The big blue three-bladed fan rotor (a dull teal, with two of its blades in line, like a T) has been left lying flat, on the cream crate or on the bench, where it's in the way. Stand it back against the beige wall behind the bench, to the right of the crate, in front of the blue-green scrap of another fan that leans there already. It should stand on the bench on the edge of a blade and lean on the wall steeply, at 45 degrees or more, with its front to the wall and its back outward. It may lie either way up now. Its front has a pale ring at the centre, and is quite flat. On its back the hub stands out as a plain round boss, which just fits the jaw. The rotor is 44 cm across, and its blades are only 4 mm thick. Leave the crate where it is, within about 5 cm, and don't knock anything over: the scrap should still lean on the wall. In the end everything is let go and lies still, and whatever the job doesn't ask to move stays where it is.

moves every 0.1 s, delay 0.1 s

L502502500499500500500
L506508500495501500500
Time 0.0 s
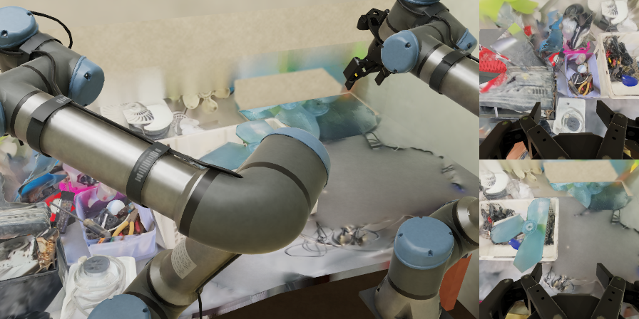C531 R580621543480587545592501538087 L397623473483589543592498539088

L512516500490503499500
L518522499484505500500
L522525499480506502500
L524525499477508505500
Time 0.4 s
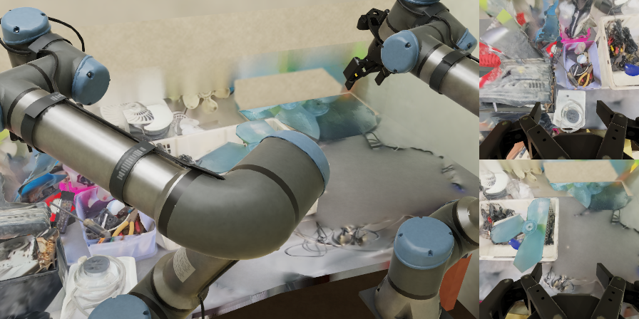C531 R580621543480587545592501538087 L402629473485594531594503535088

L524523499476509508500
L523518500476510512500
L523513504478511516500
L521507508480512519500
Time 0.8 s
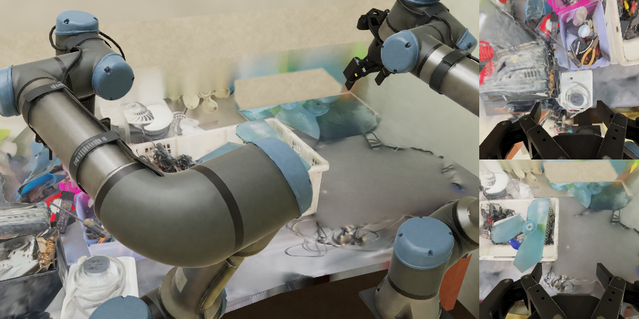C531 R580621543480587545592501538087 L411637473476597504595523520088

L520501511484513520500
L519497514488512520500
L518494515491511518500
L514493513494508515500
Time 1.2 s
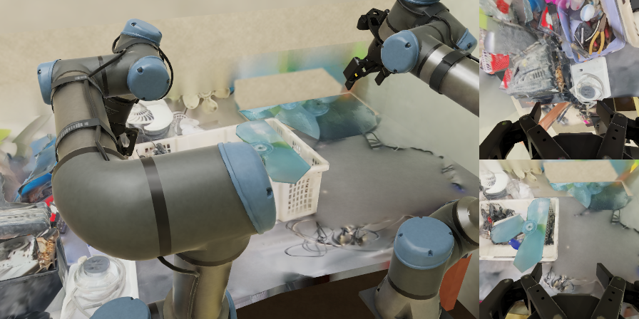C531 R580621543480587545592501538087 L418638476453588491588548499088

L509495509497506509500
L504497504499503504500
L501499502
hold
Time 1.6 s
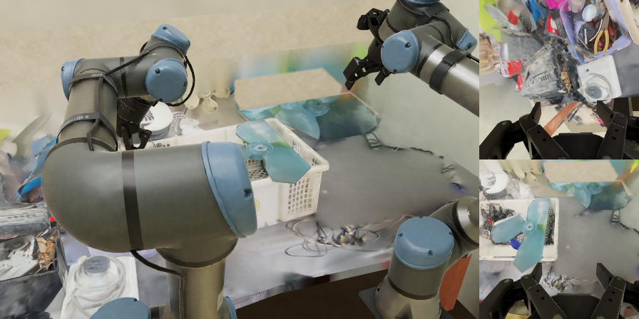C531 R580621543480587545592501538087 L421637479443581491582557491088

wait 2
L501501500500499501500
L502504499498499503500
L503508496494499507500
L504511495491500512500
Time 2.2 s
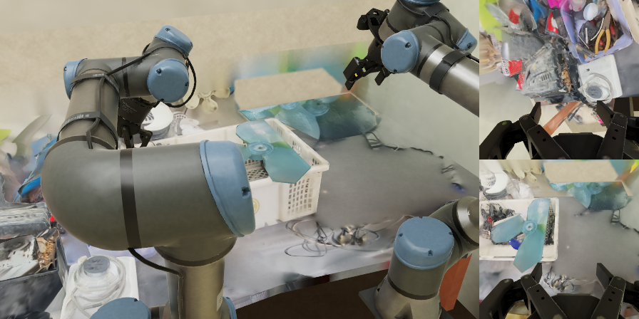C531 R580621543480587545592501538087 L422637479441580489581559491088

L506512496490500517500
L508511499490503521500
L512508505490506525500
L517505512492511529500
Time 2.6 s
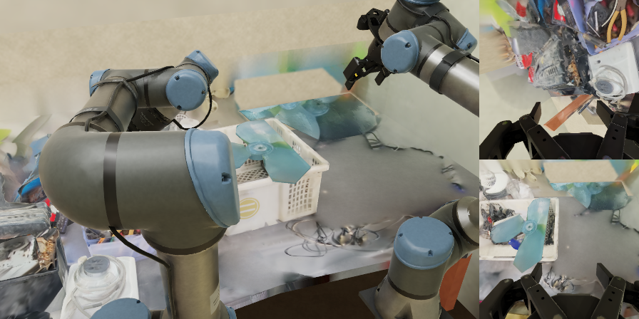C531 R580621543480587545592501538087 L424641478425563481566573481088

L525503522495516532500
L535503532498523532500
L548505541500529531500
L562509546502535528500
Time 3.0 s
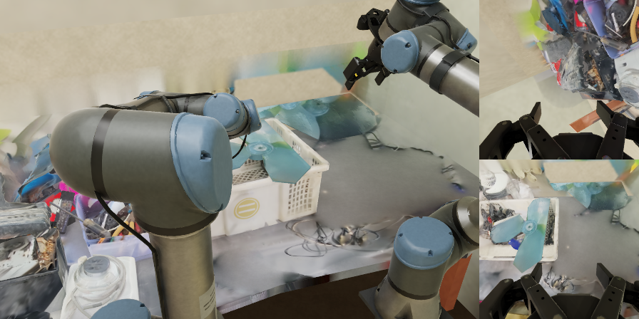C531 R580621543480587545592501538087 L434642487404528498527590466088

L577516547504540524500
L590524544504543519500
L600534537503544514500
L604542526500544509500
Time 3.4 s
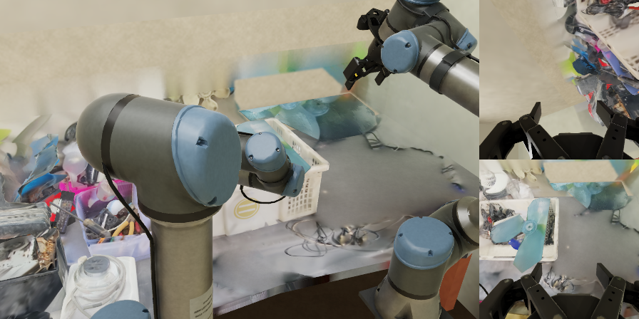C531 R580621543480587545592501538087 L462648504412498547482593469088

L603548514498542504500
L597549503497539502500
L585548494495533500500
L570543488494527499500
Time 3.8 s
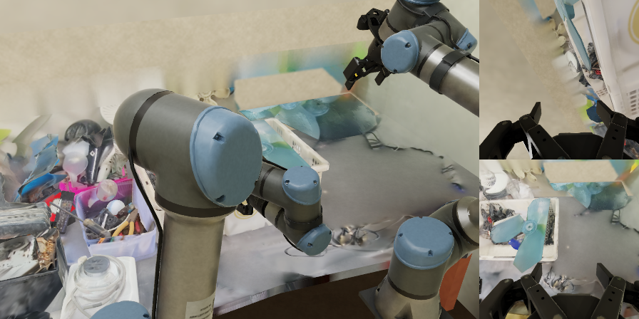C531 R580621543480587545592501538087 L499664509447495585463591482088

L552535487495519498500
L531522491497512499500
L513511495498505500500
L502503498
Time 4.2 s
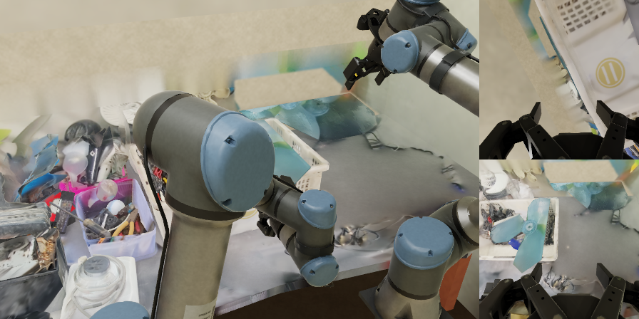C531 R580621543480587545592501538087 L517676505468501595461591486088

hold
hold
hold
L502501503501500498500
L509502513502501493500
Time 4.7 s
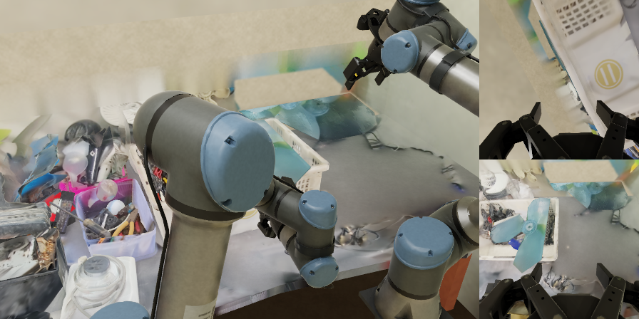C531 R580621543480587545592501538087 L517676505469501595461591486088

L519503526503501487500
L527505538504501482500
L531507543505501479500
L531509545505501477500
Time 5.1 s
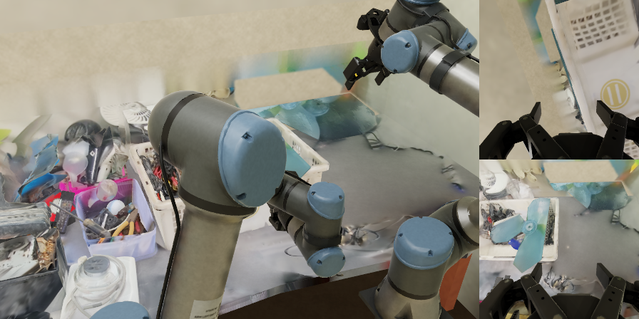C531 R580621543480587545592501538087 L524677515470502595477597490088

L528509542504501479500
L523509535503501482500
L515506522502501489500
L506503510501500495500
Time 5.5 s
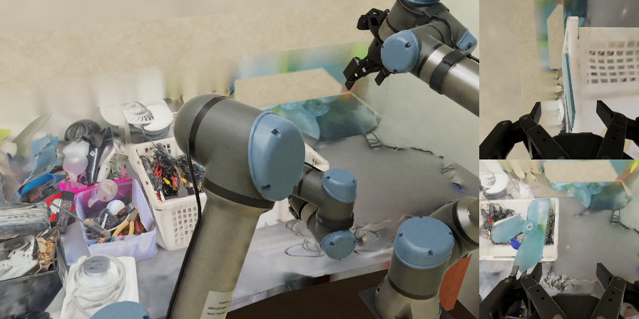C531 R580621543480587545592501538087 L534680529472505596502600496088

L501501503
hold
hold
hold
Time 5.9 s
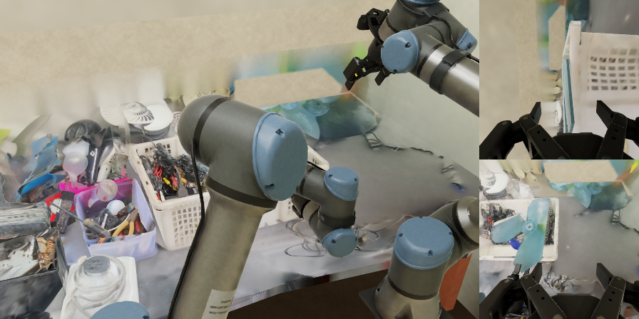C531 R580621543480587545592501538087 L535681530472505596504600496088

hold
L500500500500500500460
L500500500500500500460
L500500500500500500460
L500500500500500500460
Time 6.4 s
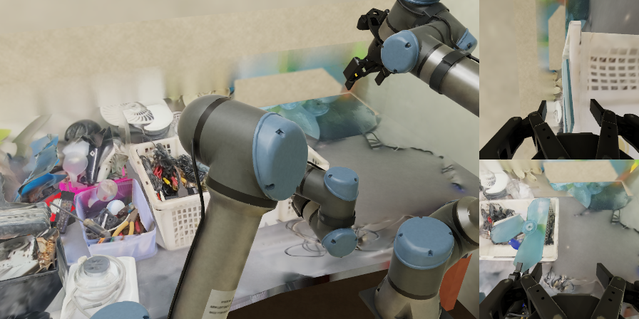C531 R580621543480587545592501538087 L535681530472505596504600496064

L500500500500500500460
L500499500500500500460
L500499500500500500469
L500499500500500500483
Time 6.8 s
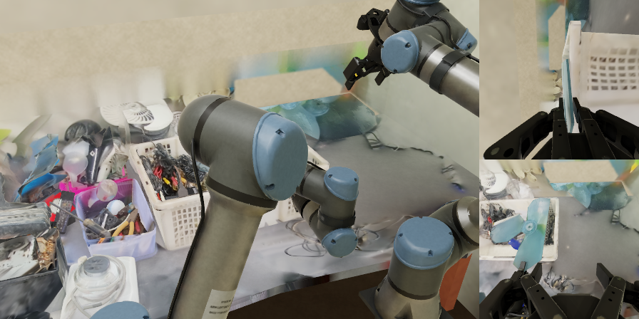C531 R580621543480587545592501538087 L535681530472505596504600496012

L500499500500500500494
L500499500500500500495
L500494500500500500495
L500489500500500499495
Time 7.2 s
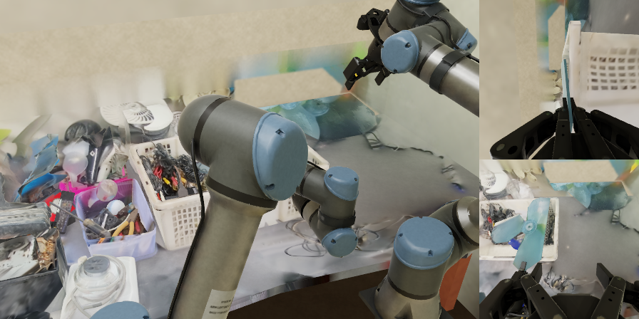C531 R580621543480587545592501538087 L535681530472505596504600496005

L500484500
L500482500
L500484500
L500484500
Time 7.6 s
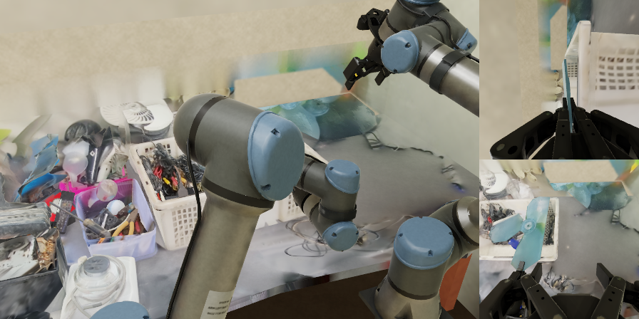C531 R580621543480587545592501538087 L535676530472505596505600496005

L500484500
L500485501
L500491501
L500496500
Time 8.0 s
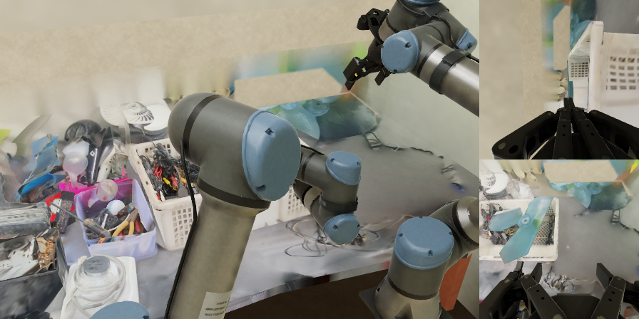C531 R580621543480587545592501538087 L535671530472505596505600496001

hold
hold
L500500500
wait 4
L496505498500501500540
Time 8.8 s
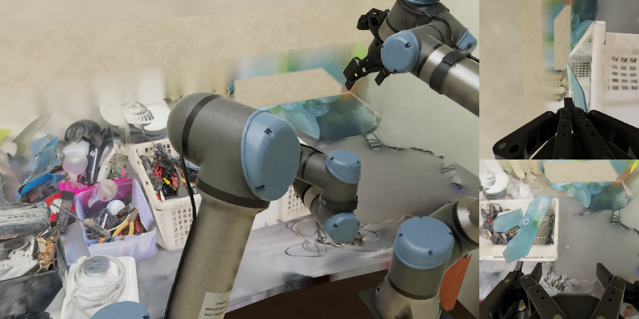C531 R580621543480587545592501538087 L535670531472505596505600496001

L492509497500501500540
L492509497500501500540
L492508497500501500540
L491509496500502500532
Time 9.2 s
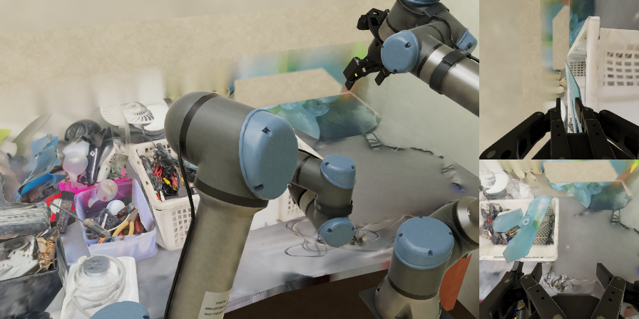C531 R580621543480587545592501538087 L532673530473505596505600496031

L491509497500502500520
L491508497500502500508
L490508497
L491507496
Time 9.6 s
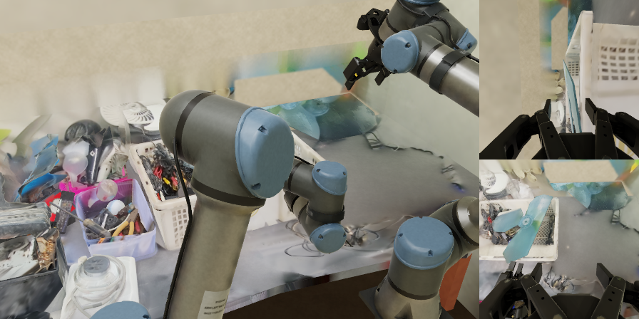C531 R580621543480587545592501538087 L529676528476505597505600496058

L492506497500501500500
L492505497
L490505497500502500500
L491504497
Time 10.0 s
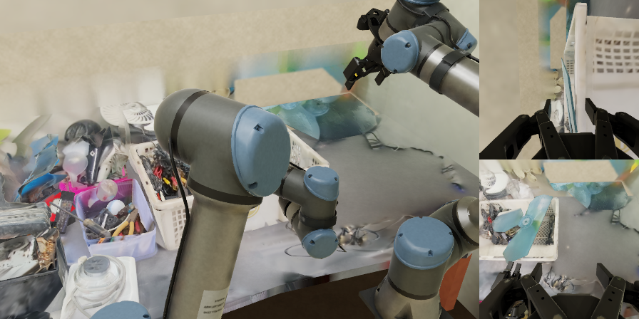C531 R580621543480587545592501538087 L526678527477505597505600496058

L491503498
L492502498500501500500
L493502498
L494502498
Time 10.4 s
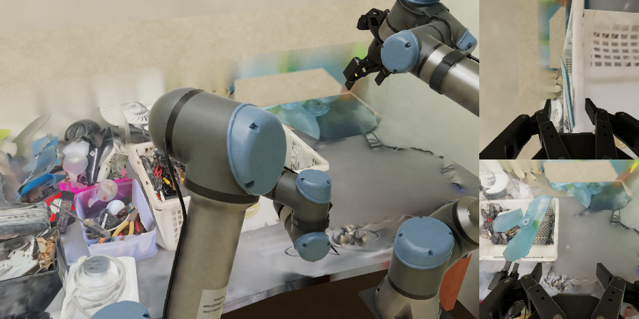C531 R580621543480587545592501538087 L523679526478505598505600496058

L494502498500501500500
L494502498
L494501499
L495502499
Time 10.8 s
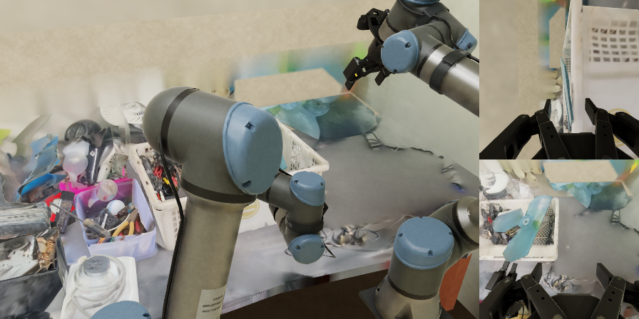C531 R580621543480587545592501538087 L521680525480505598505600496058

L496501499
L497501499
L497501500500501501500
L497501499
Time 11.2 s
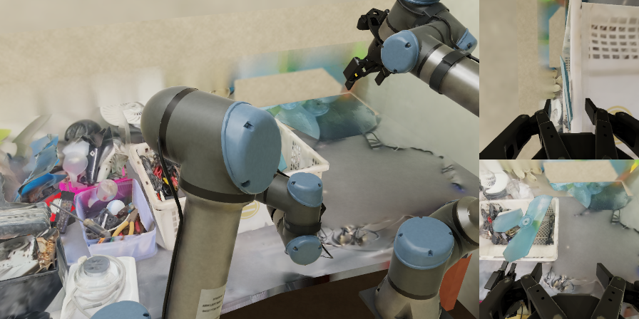C531 R580621543480587545592501538087 L520680525480505598505600496058

L497501499
L497501499
L497501500
L497501499
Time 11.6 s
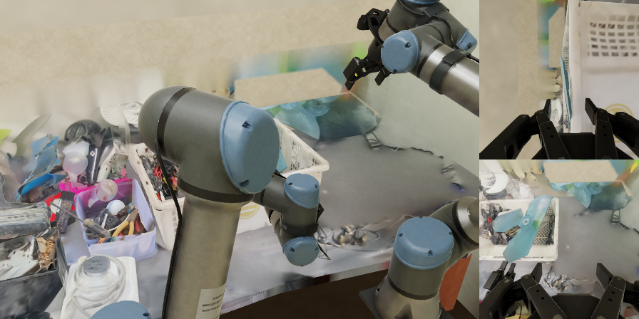C531 R580621543480587545592501538087 L519681525481505598504600496058

L497501499
L497501499
L497501500
L497501500500501500500
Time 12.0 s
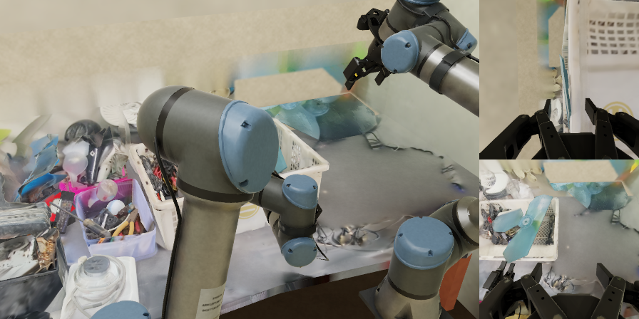C531 R580621543480587545592501538087 L518681524481505598504600496058

L497501499
L498501499
hold
hold
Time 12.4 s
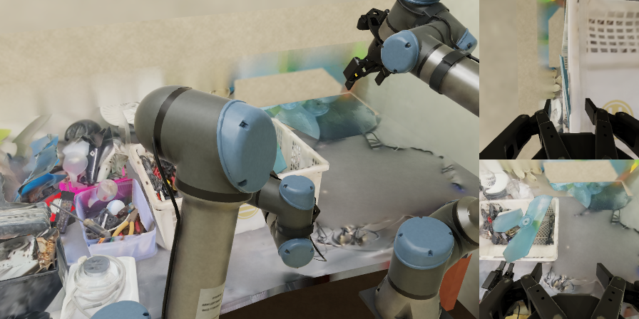C531 R580621543480587545592501538087 L517681524481505598504600496058

hold
hold
L499500500500500500460
L499500500500500500460
L500500500500500500460
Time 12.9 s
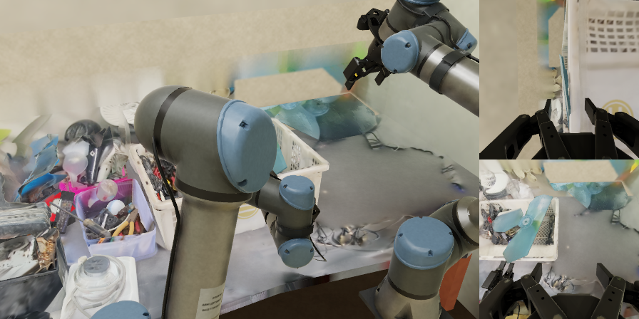C531 R580621543480587545592501538087 L517681524481505598504600496049

L500499500500500500460
L500499500500500500474
L500499500500500500485
L501499500500500500495
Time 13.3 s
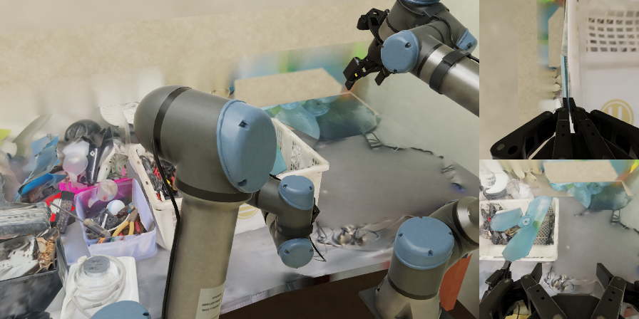C531 R580621543480587545592501538087 L517681524481505598504600496005

hold
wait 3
L503500500
L506500500500498500496
L511500499500497500496
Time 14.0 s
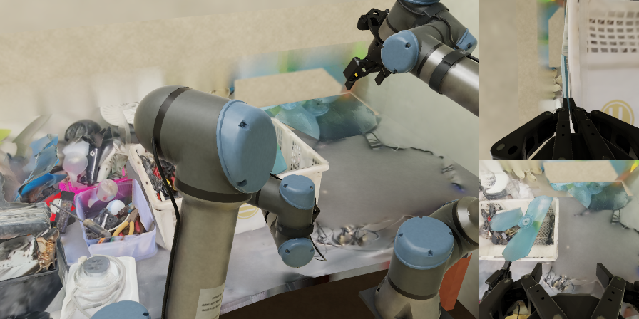C531 R580621543480587545592501538087 L517681524481505598504600496005

L514501498500496500496
L516502498499496500496
L516502499499496500496
L511502499499497500496
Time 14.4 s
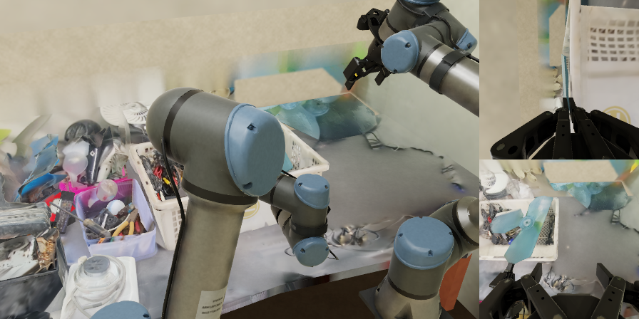C531 R580621543480587545592501538087 L522680523476505597505600496005

L511502498500497500496
L512502498500497501496
L512502499500497501496
L510502499499497501496
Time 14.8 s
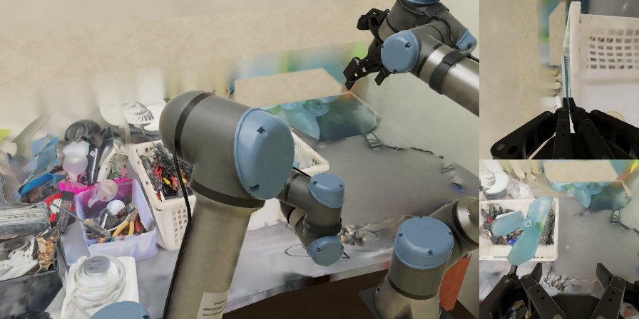C531 R580621543480587545592501538087 L527680523473505596505600496005

L510502499
L511502499499497500496
L508503499
L507502499
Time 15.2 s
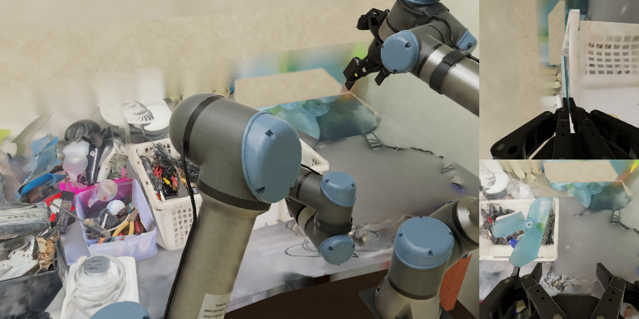C531 R580621543480587545592501538087 L530680523470506595505600496005

L506503499500498500496
L508502499
L507503499500498500496
L506502499499498501496
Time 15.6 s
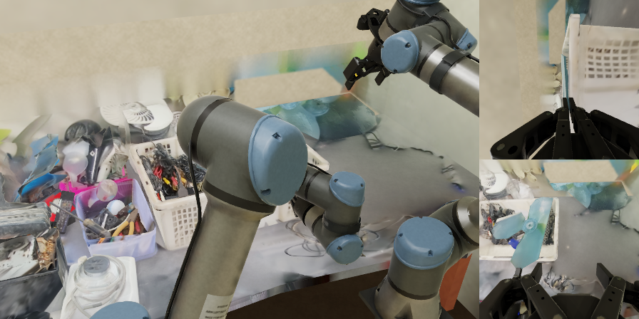C531 R580621543480587545592501538087 L533680522467505594505600496005

L504502500
L504502500
L503503500
L505502500500499500496
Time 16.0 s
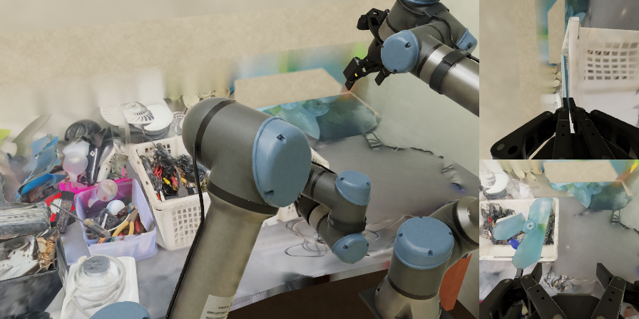C531 R580621543480587545592501538087 L535680522466506594504600496005

L504502499
L504502499
L503503499
L503502500500499500496
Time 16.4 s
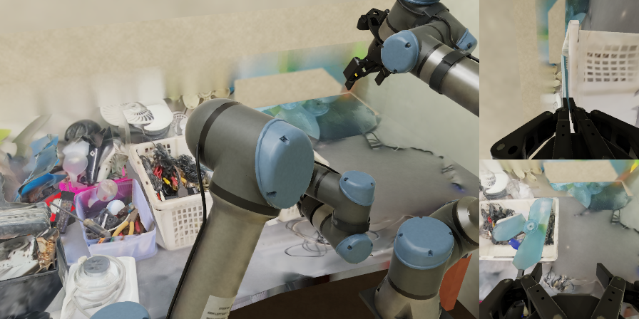C531 R580621543480587545592501538087 L536680522465506593505600496005

L503502500
L502502500
L502503500
L503503499499499501496
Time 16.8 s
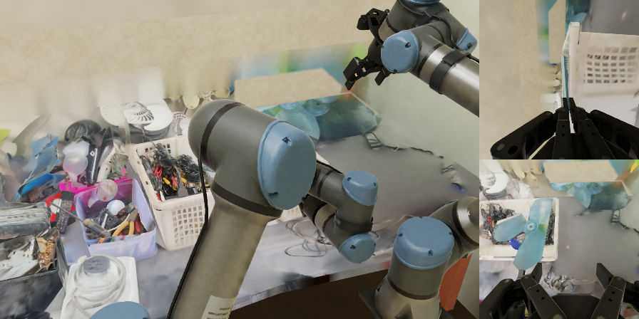C531 R580621543480587545592501538087 L537680522464505593505600496005

L503502499
L503502499
L502502500
L503502500500499500496
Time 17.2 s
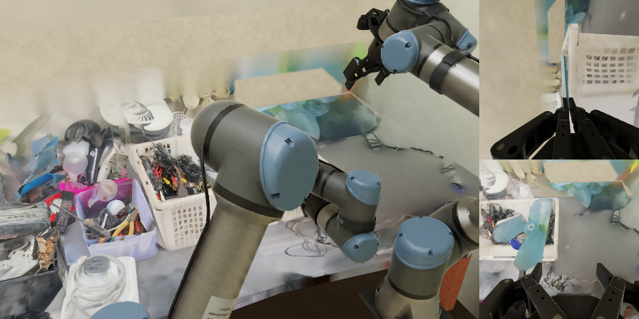C531 R580621543480587545592501538087 L538680522463506593504600496005

L503502500
L502503500
L500503500
L500503500
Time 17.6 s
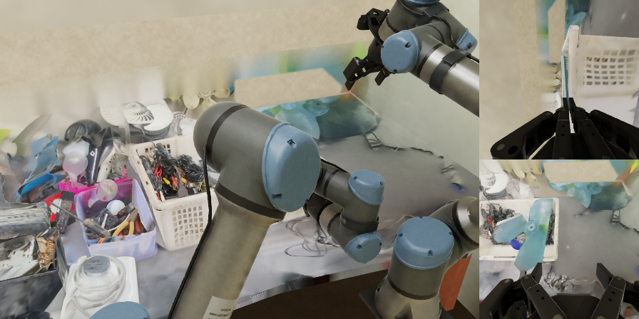C531 R580621543480587545592501538087 L539680522462506593505600496005

L500502500
L500502500
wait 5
L500501500500500500528
L500501500500500500528
L500501500500500500528
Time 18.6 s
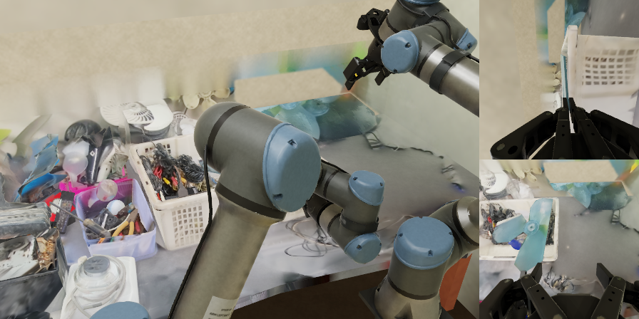C531 R580621543480587545592501538087 L539680522462506592504600496011

L500500500500500500516
L498500504500501500505
L497501507
L496500509500502500500
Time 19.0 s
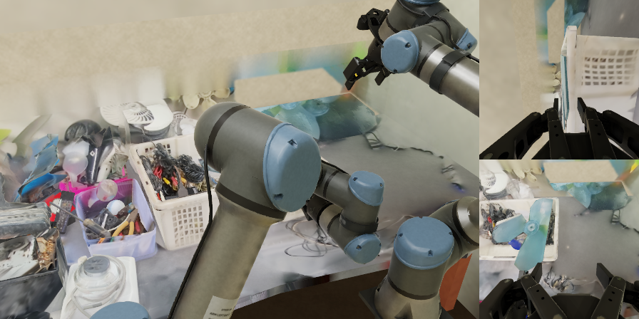C531 R580621543480587545592501538087 L539681523463506593504600495033

L497499508500502500500
L496499508500503500500
L497498508
L497498507501502499500
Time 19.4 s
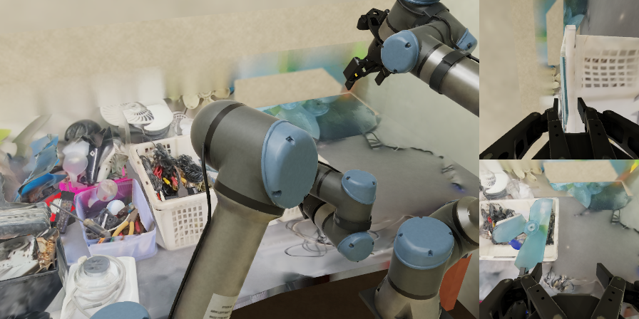C531 R580621543480587545592501538087 L538682525466506594504600495033

L498498506
L498498504
L498498504
L498498504500501500500
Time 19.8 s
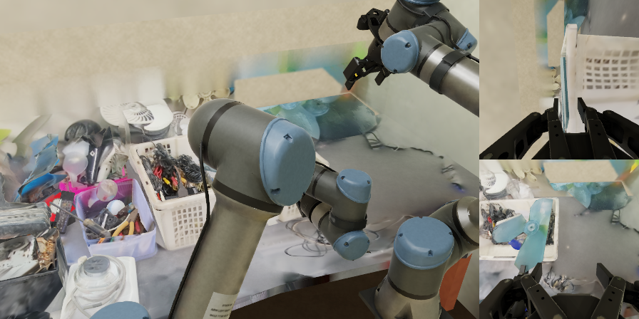C531 R580621543480587545592501538087 L537682527467506594505600496033

L498498505
L498498504500502500500
L498498504
L498498504
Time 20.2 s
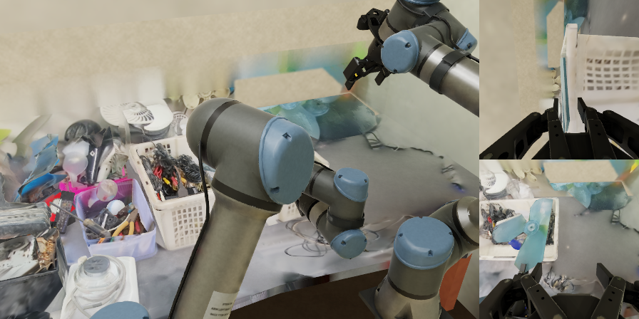C531 R580621543480587545592501538087 L536682529469506595504600495033

L498497503
L499498503
L499498503501501500500
L499498503
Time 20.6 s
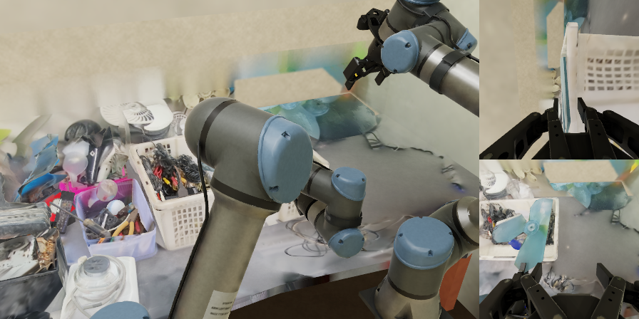C531 R580621543480587545592501538087 L536682530469506595504600495033

L498498503
L499497503
L498498503500501500500
L499498503
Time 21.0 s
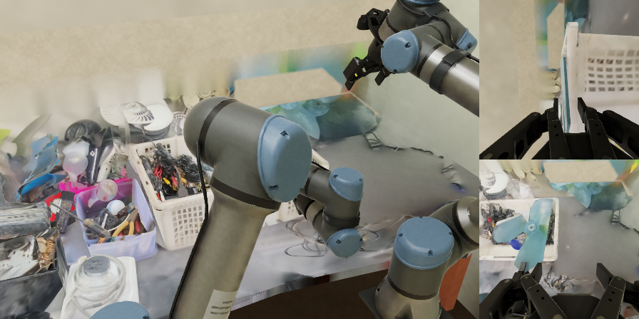C531 R580621543480587545592501538087 L536682531470505595504600496033

L498498503
L499497503
L499498503
L499498502
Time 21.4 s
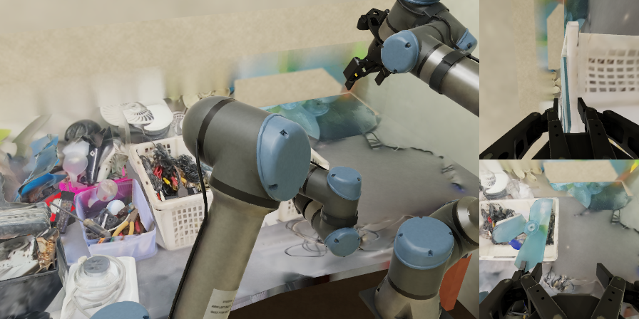C531 R580621543480587545592501538087 L535682531471505595504600496033

L499498501
L500498501
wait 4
L499498500500501500467
L499498500500501500467
L499498500500501500468
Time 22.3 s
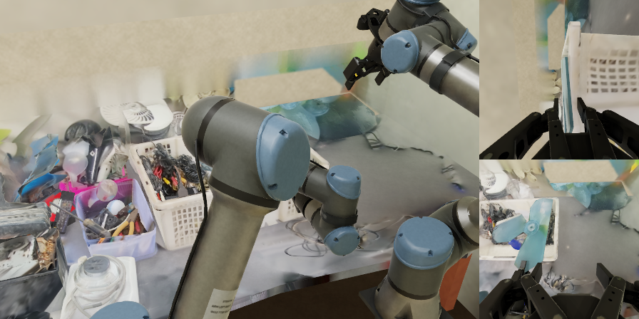C531 R580621543480587545592501538087 L535681532471505596504600496025

L500499500500500500483
L500499500500500500495
L500499500500500500495
L500499500500500499495
hold
L500496500
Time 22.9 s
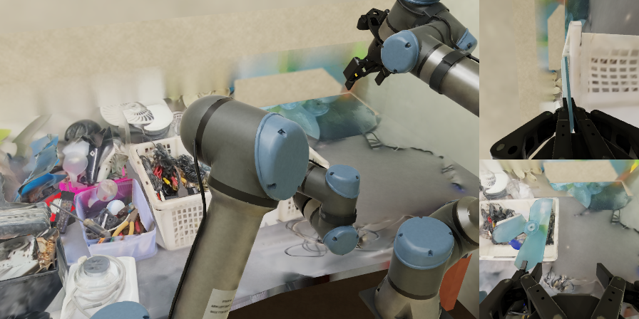C531 R580621543480587545592501538087 L535681532471506596504600496005

L500494500
L500492500
L501491500
L501490500
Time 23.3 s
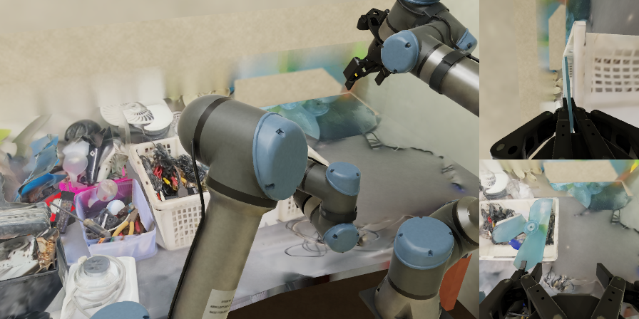C531 R580621543480587545592501538087 L535679532471506596505600495005

L501489500
L500493500
L500497500
hold
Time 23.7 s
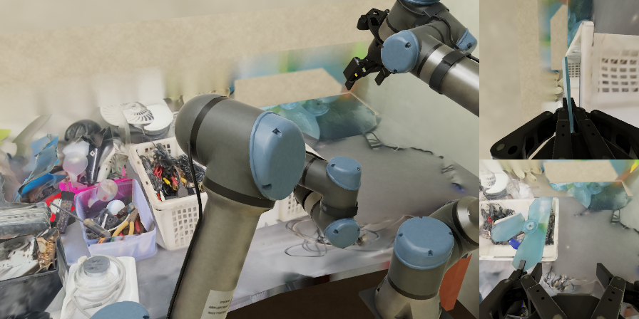C531 R580621543480587545592501538087 L535676532471506596505600496005

hold
L501498499
L504492498499502500495
L508484497498505500495
L513474494497508499495
L516468491496510498495
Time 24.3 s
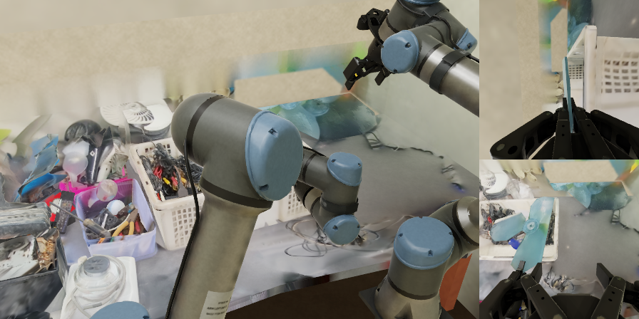C531 R580621543480587545592501538087 L537672531475507597504600494005

L517462486494511497495
L518458481493512497495
L517454474491513496495
L516453467490514496495
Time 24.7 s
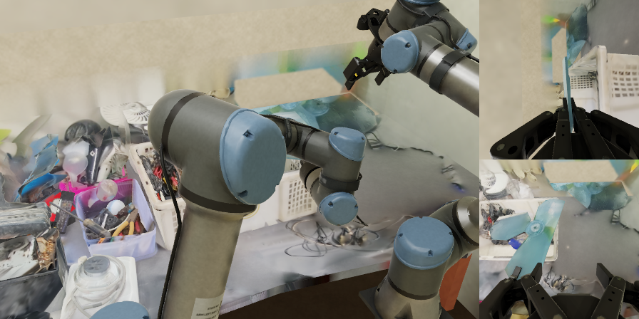C531 R580621543480587545592501538087 L543659526489516598506599485005

L512453461489515495495
L509454454489515495495
L505455448488514495495
L502458443487513495495
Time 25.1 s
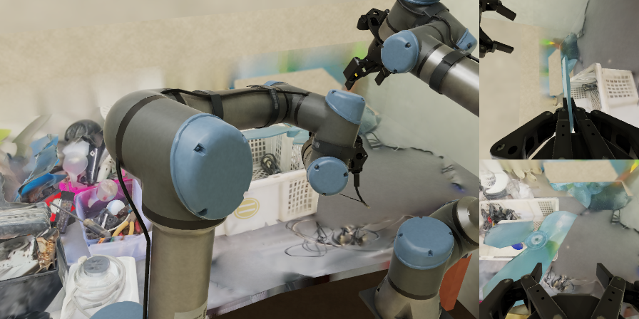C531 R580621543480587545592501538087 L547642511508529595507595470005

L498462440486512495495
L494465438486511494495
L491469439487510495495
L489473442488509495495
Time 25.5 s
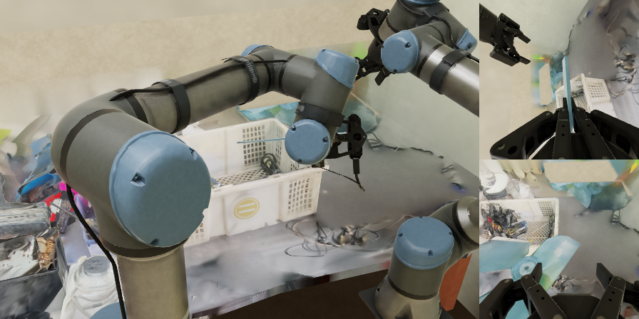C531 R580621543480587545592501538087 L546628489524544586508588453005

L489478447489508496495
L490482455490506497495
L492487466493504498495
L495492479496502499495
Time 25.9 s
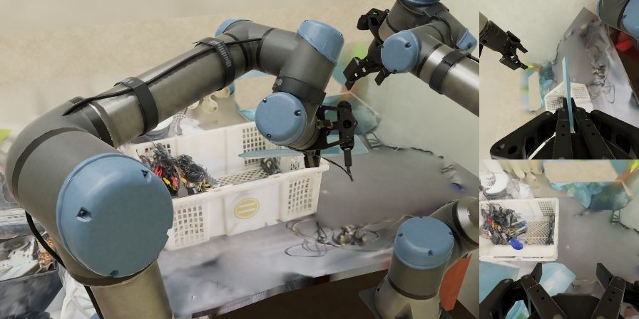C531 R580621543480587545592501538087 L542620470534554577507580441005

L498497491
L500500498
hold
hold
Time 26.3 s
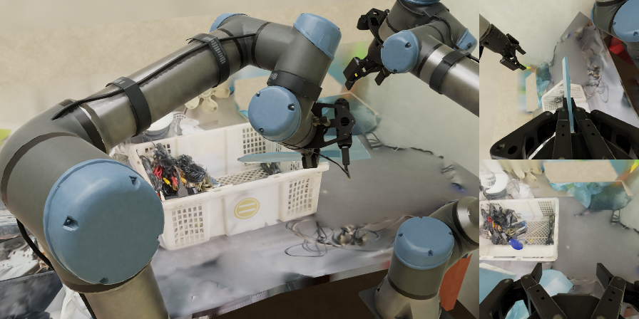C531 R580621543480587545592501538087 L541619467536555575506579439005

hold
L502502502498500499495
L503506509493498498495
L505514518485496497495
L506520528477494496495
L505525534470491493495
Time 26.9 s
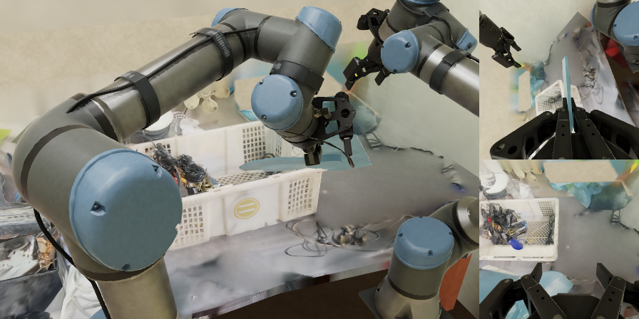C531 R580621543480587545592501538087 L542622471535563569510571430005

L501526540464487490495
L497525543459483487495
L493519546456479484495
L490512548455475481495
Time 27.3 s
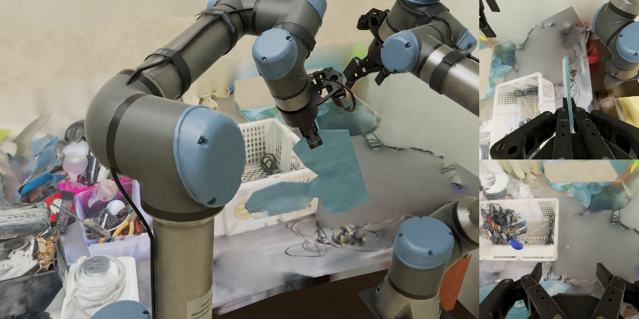C531 R580621543480587545592501538087 L542630485536584541531530410005

L486504551455472479495
L482496554457471478495
L478489555460471478495
L476485554465473479495
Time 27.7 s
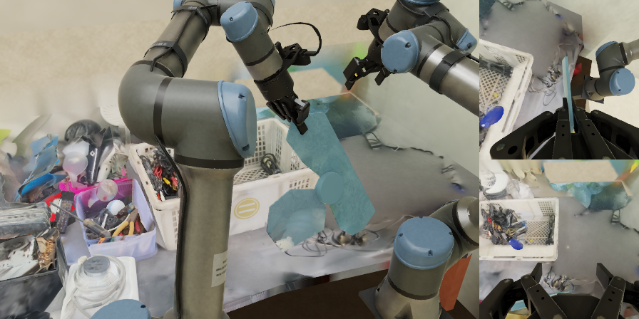C531 R580621543480587545592501538087 L537631503552585507561469427005

L476485549470477482495
L479487541478482486495
L485492526486488491495
L493497512494494496495
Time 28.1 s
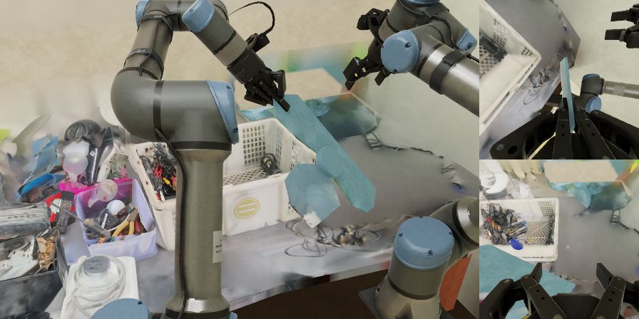C531 R580621543480587545592501538087 L529626520569573496566436461005

L498500503498498499495
hold
hold
hold
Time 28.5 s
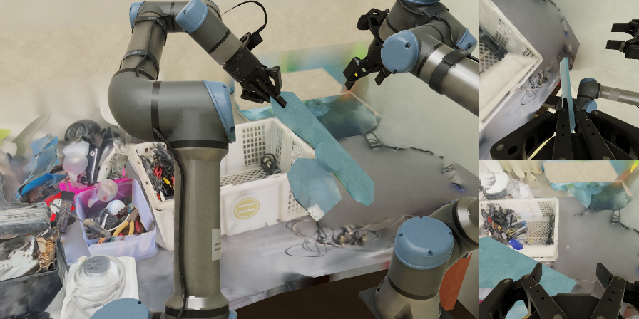C531 R580621543480587545592501538087 L528625522570571497566433466005

hold
R499503495499501503500
R496511481497504510500
R493522463495508521500
R489531447492511529500
R486536439489511534500
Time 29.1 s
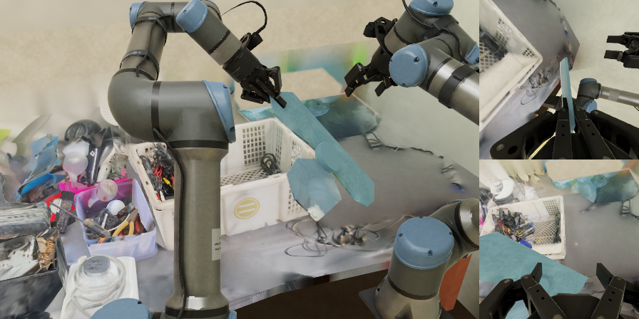C531 R579626534469585543593518532087 L528625522570571497566433466005

R484537437486510534500
R485534442486508531500
R487528453488505524500
R491518470492503516500
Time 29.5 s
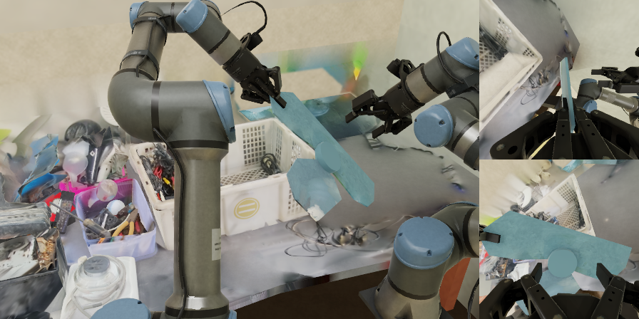C531 R573639513441573535580558515087 L528625522570571496566433466005

R496509486496501507500
R499502497
hold
hold
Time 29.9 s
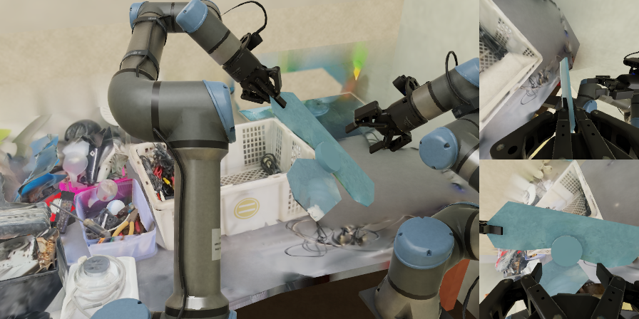C531 R572643507435568533574566510087 L528625522570571496566433466005

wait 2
R495504504
R484517511
R470533519501500501500
R461542519501500502500
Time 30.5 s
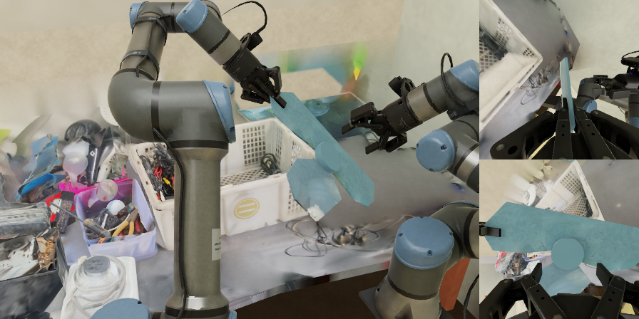C531 R568646510434568533574566511087 L528625522570571496566433466005

R462540515501500503500
R473529507
R488515503
R497505500
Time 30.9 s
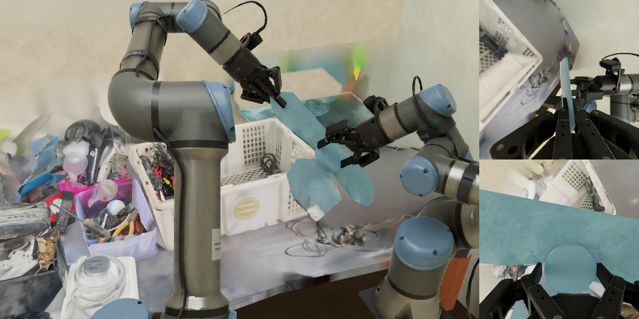C531 R556658514432566534572568511087 L528625522570571496566433466005

hold
hold
hold
R500501500500500500460
R500500500500500500460
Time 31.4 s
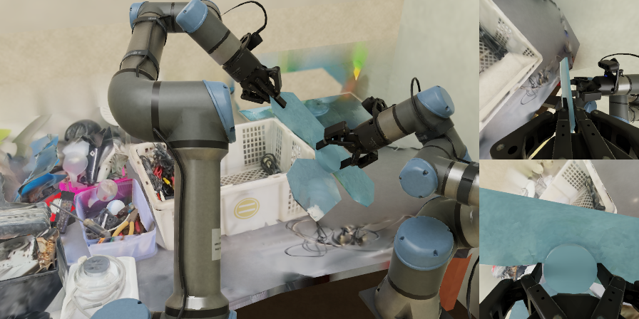C531 R556658514432566534572568511087 L528625522570571496566433466005

R500500500500500500460
R500499500500500500460
R500499500500500500460
R500499500500500500460
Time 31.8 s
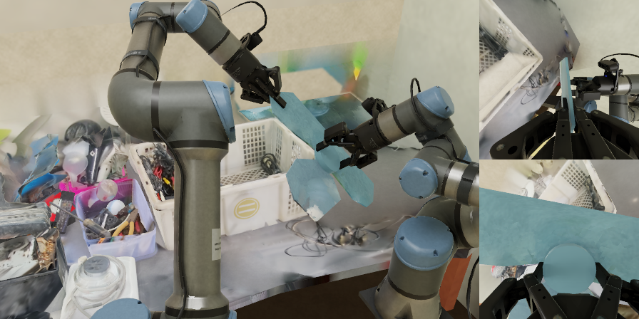C531 R556659514433566534572568511082 L528625522570571496566433466005

L500500500500500500540
L500499500500500500540
L500500500500500500540
L500500500500500500540
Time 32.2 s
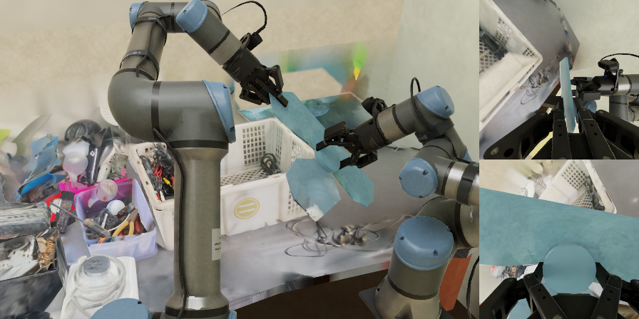C531 R556658514433566534572568511082 L528625522570571496566433466023

L500500500500500500540
L500500500500500500540
L500500500500500500535
L500500500500500500523
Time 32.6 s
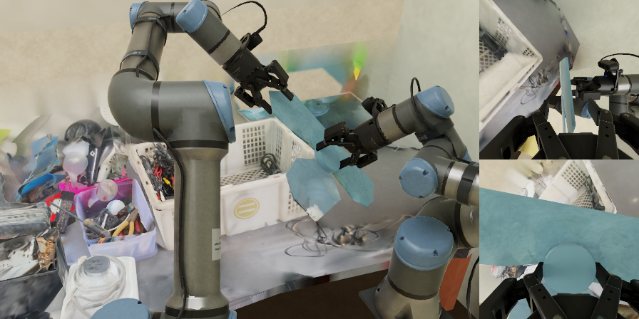C531 R556658514433566534572568511082 L528625522570571496566433466071

L500500500500500500511
hold
hold
R500500503499502501490
R502499511495507503490
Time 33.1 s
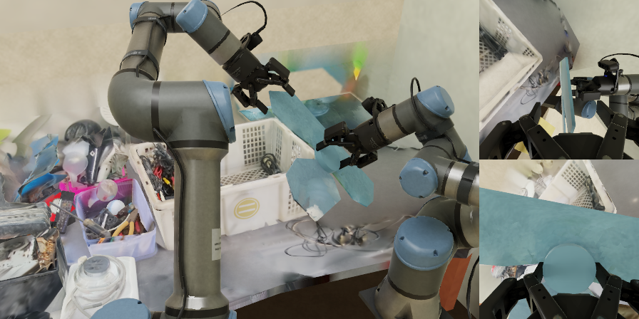C531 R556658515433566534572568511082 L528625522570571496566433466088

R505498523490515505490
R509498536485523507490
R514500547482529510490
R522504558480534513490
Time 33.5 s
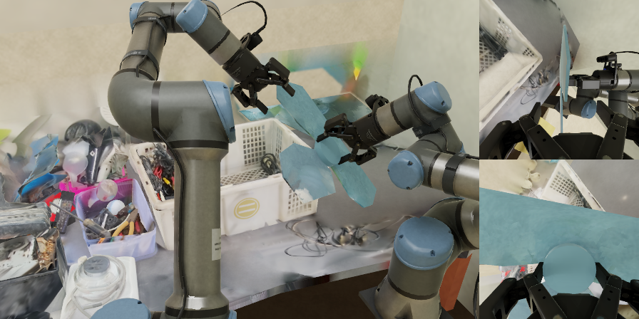C531 R558658524435566538567573487082 L528625522570571496566433466088

R532509566478538515490
R541514570478540517490
R551520570478541519490
R559525566480540520490
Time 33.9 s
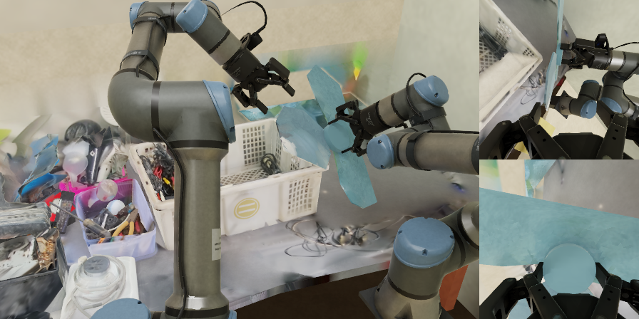C531 R570661547444566550535573442082 L528625522570571496566433466088

R564528559482537520490
R565529549485533518490
R560528537488528516490
R548523525491522513490
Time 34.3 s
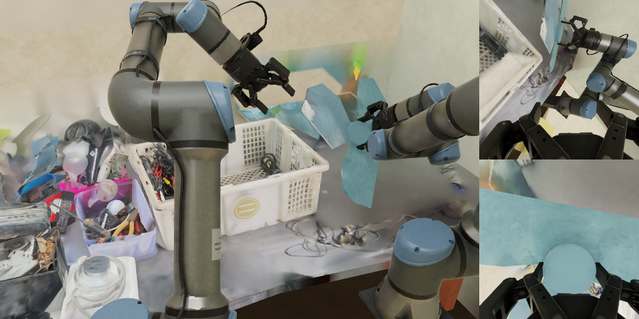C531 R592671568453565559486560422082 L528625522570571496566433466088

R531516515495514508490
R514507507498506504490
R504502502
hold
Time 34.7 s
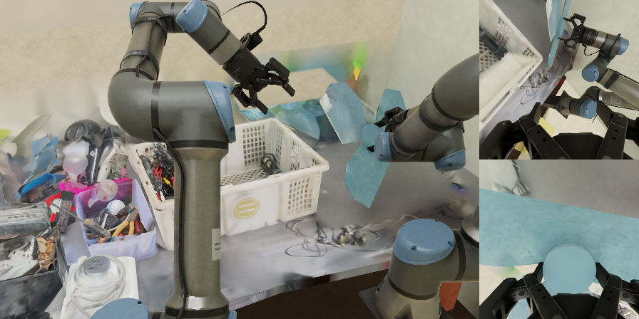C531 R602675573456565562468553422082 L528625522570571496566433466088

hold
hold
R501500506499501500490
R499499525499504502490
R497498553498509505490
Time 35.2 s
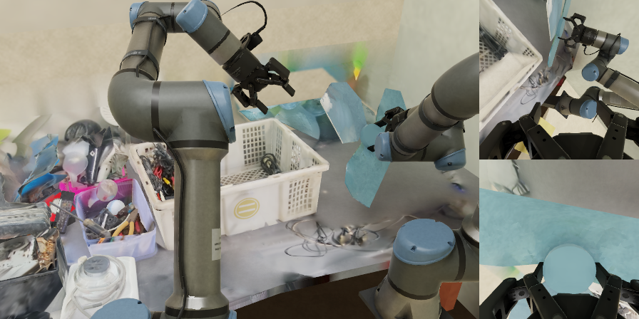C531 R603675575456565562467553422082 L528625522570571496566433466088

R493500579497514509490
R490506599496517512490
R485515610496520514490
R480525615497521516490
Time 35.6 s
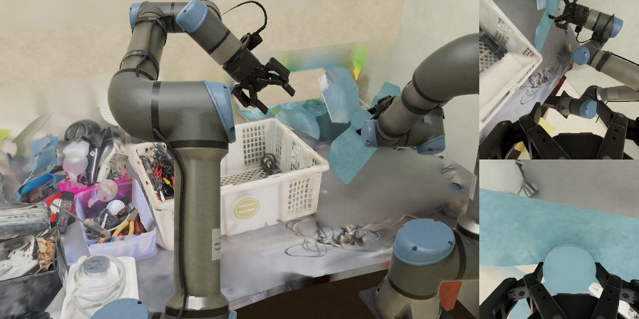C531 R600676604461562567447545428082 L528625522570571496566433466088

R476534612497521517490
R475541603498520518490
R474545590498518517490
R476544572499515515490
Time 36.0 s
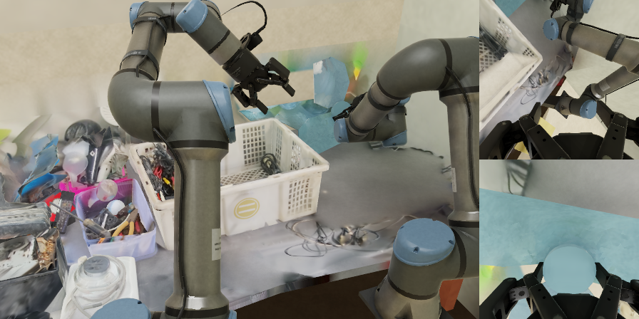C531 R592688644467557575422529444082 L528625522570571496566433466088

R480538552499511512490
R487525531500507508490
R494512513500503503490
R498504503
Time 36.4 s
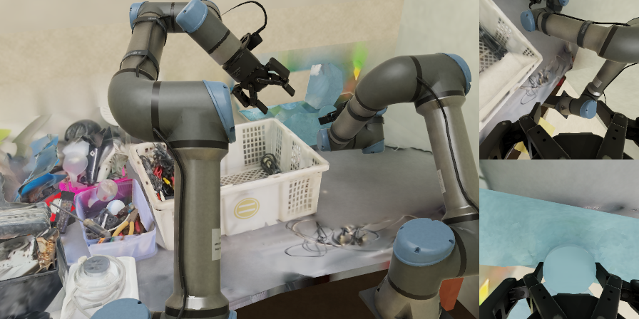C531 R586700662469553579412517455082 L528625522570571496566433466088

hold
hold
hold
R497505504
R495513512
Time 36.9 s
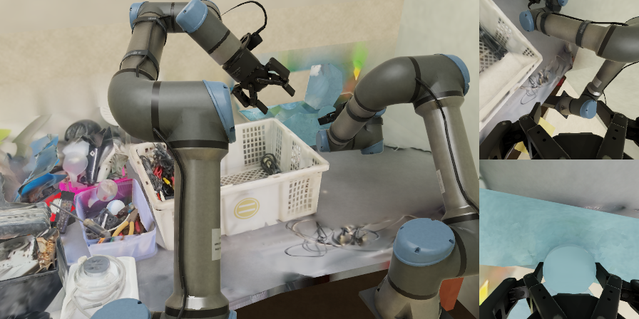C531 R585701662469553579412517455082 L528625522570571496566433466088

R494516516
R496511510
R498504503
hold
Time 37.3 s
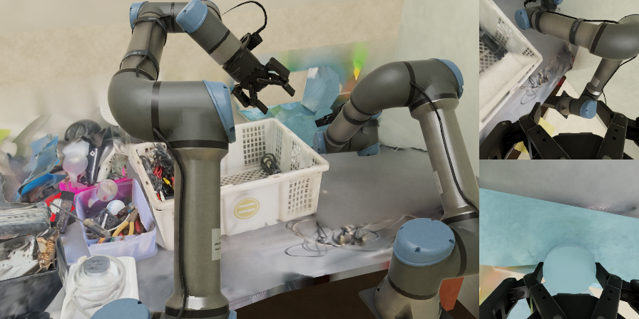C531 R584705667469553579412517455082 L528625522570571496566433466088

hold
hold
R500500500500500500514
R500500500500500500505
R500500500500500500505
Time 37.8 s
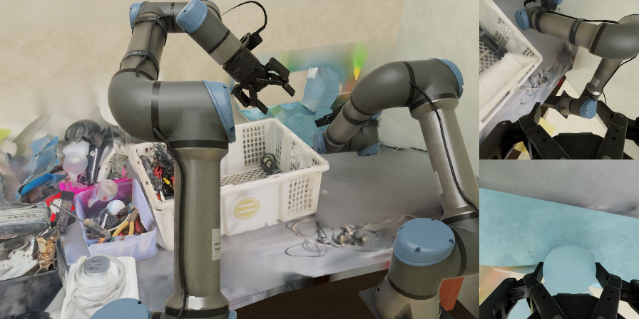C531 R584705667469553579412517455083 L528625522570571496566433466088

hold
hold
hold
R503494493
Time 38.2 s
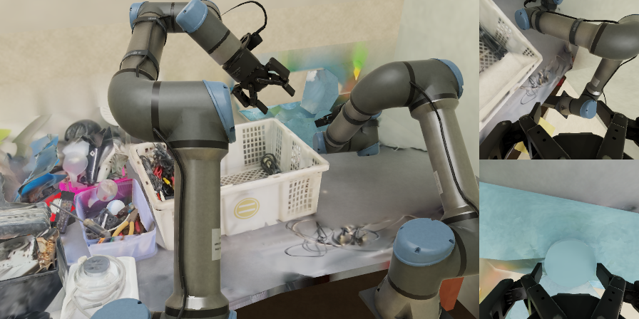C531 R584705667469553579412517455087 L528625522570571496566433466088

R511480475
R520463453
R526454437
R525458436
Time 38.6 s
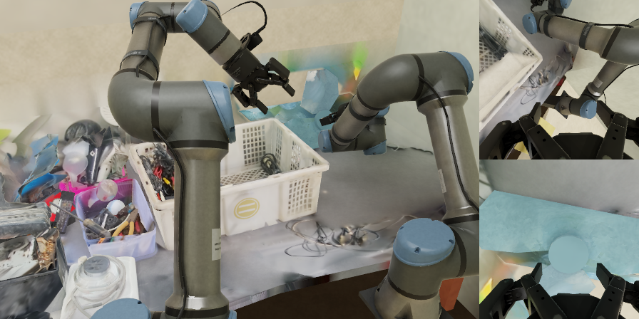C531 R588697656469553579412517455087 L528625522570571496566433466088

R518470452
R509485477
R503495494
hold
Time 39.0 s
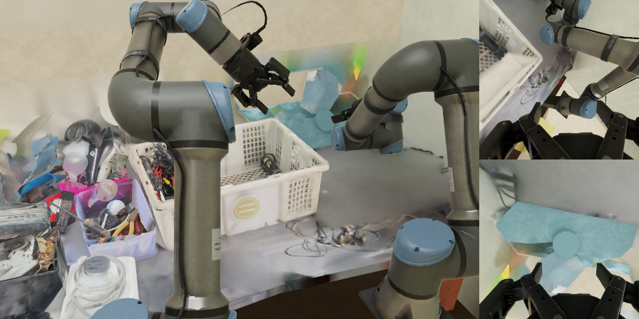C531 R593688641469553579412517455087 L528625522570571496566433466088

hold
hold
hold
hold
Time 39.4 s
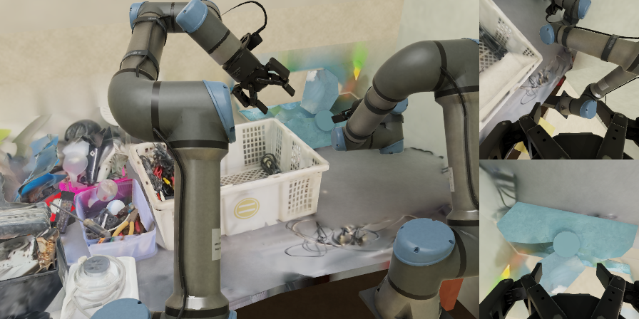C531 R594688641469553579412517455087 L528625522570571496566433466088

hold
hold
hold
hold
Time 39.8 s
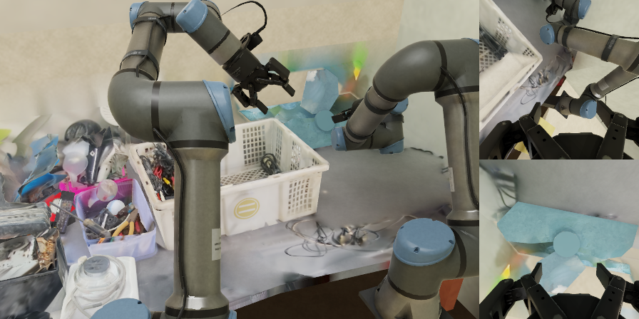C531 R594687641469553579412517455087 L528625522570571496566433466088

hold
hold
hold
hold
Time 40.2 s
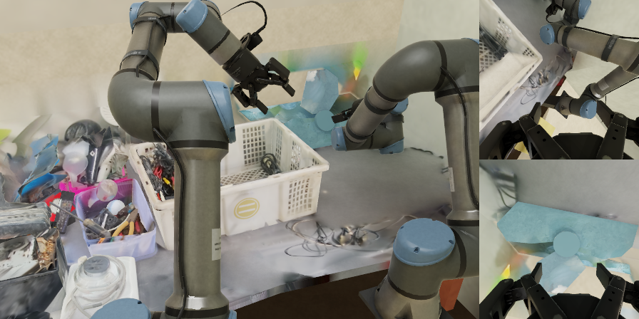C531 R594687641469553579412517455087 L528625522570571496566433466088

done
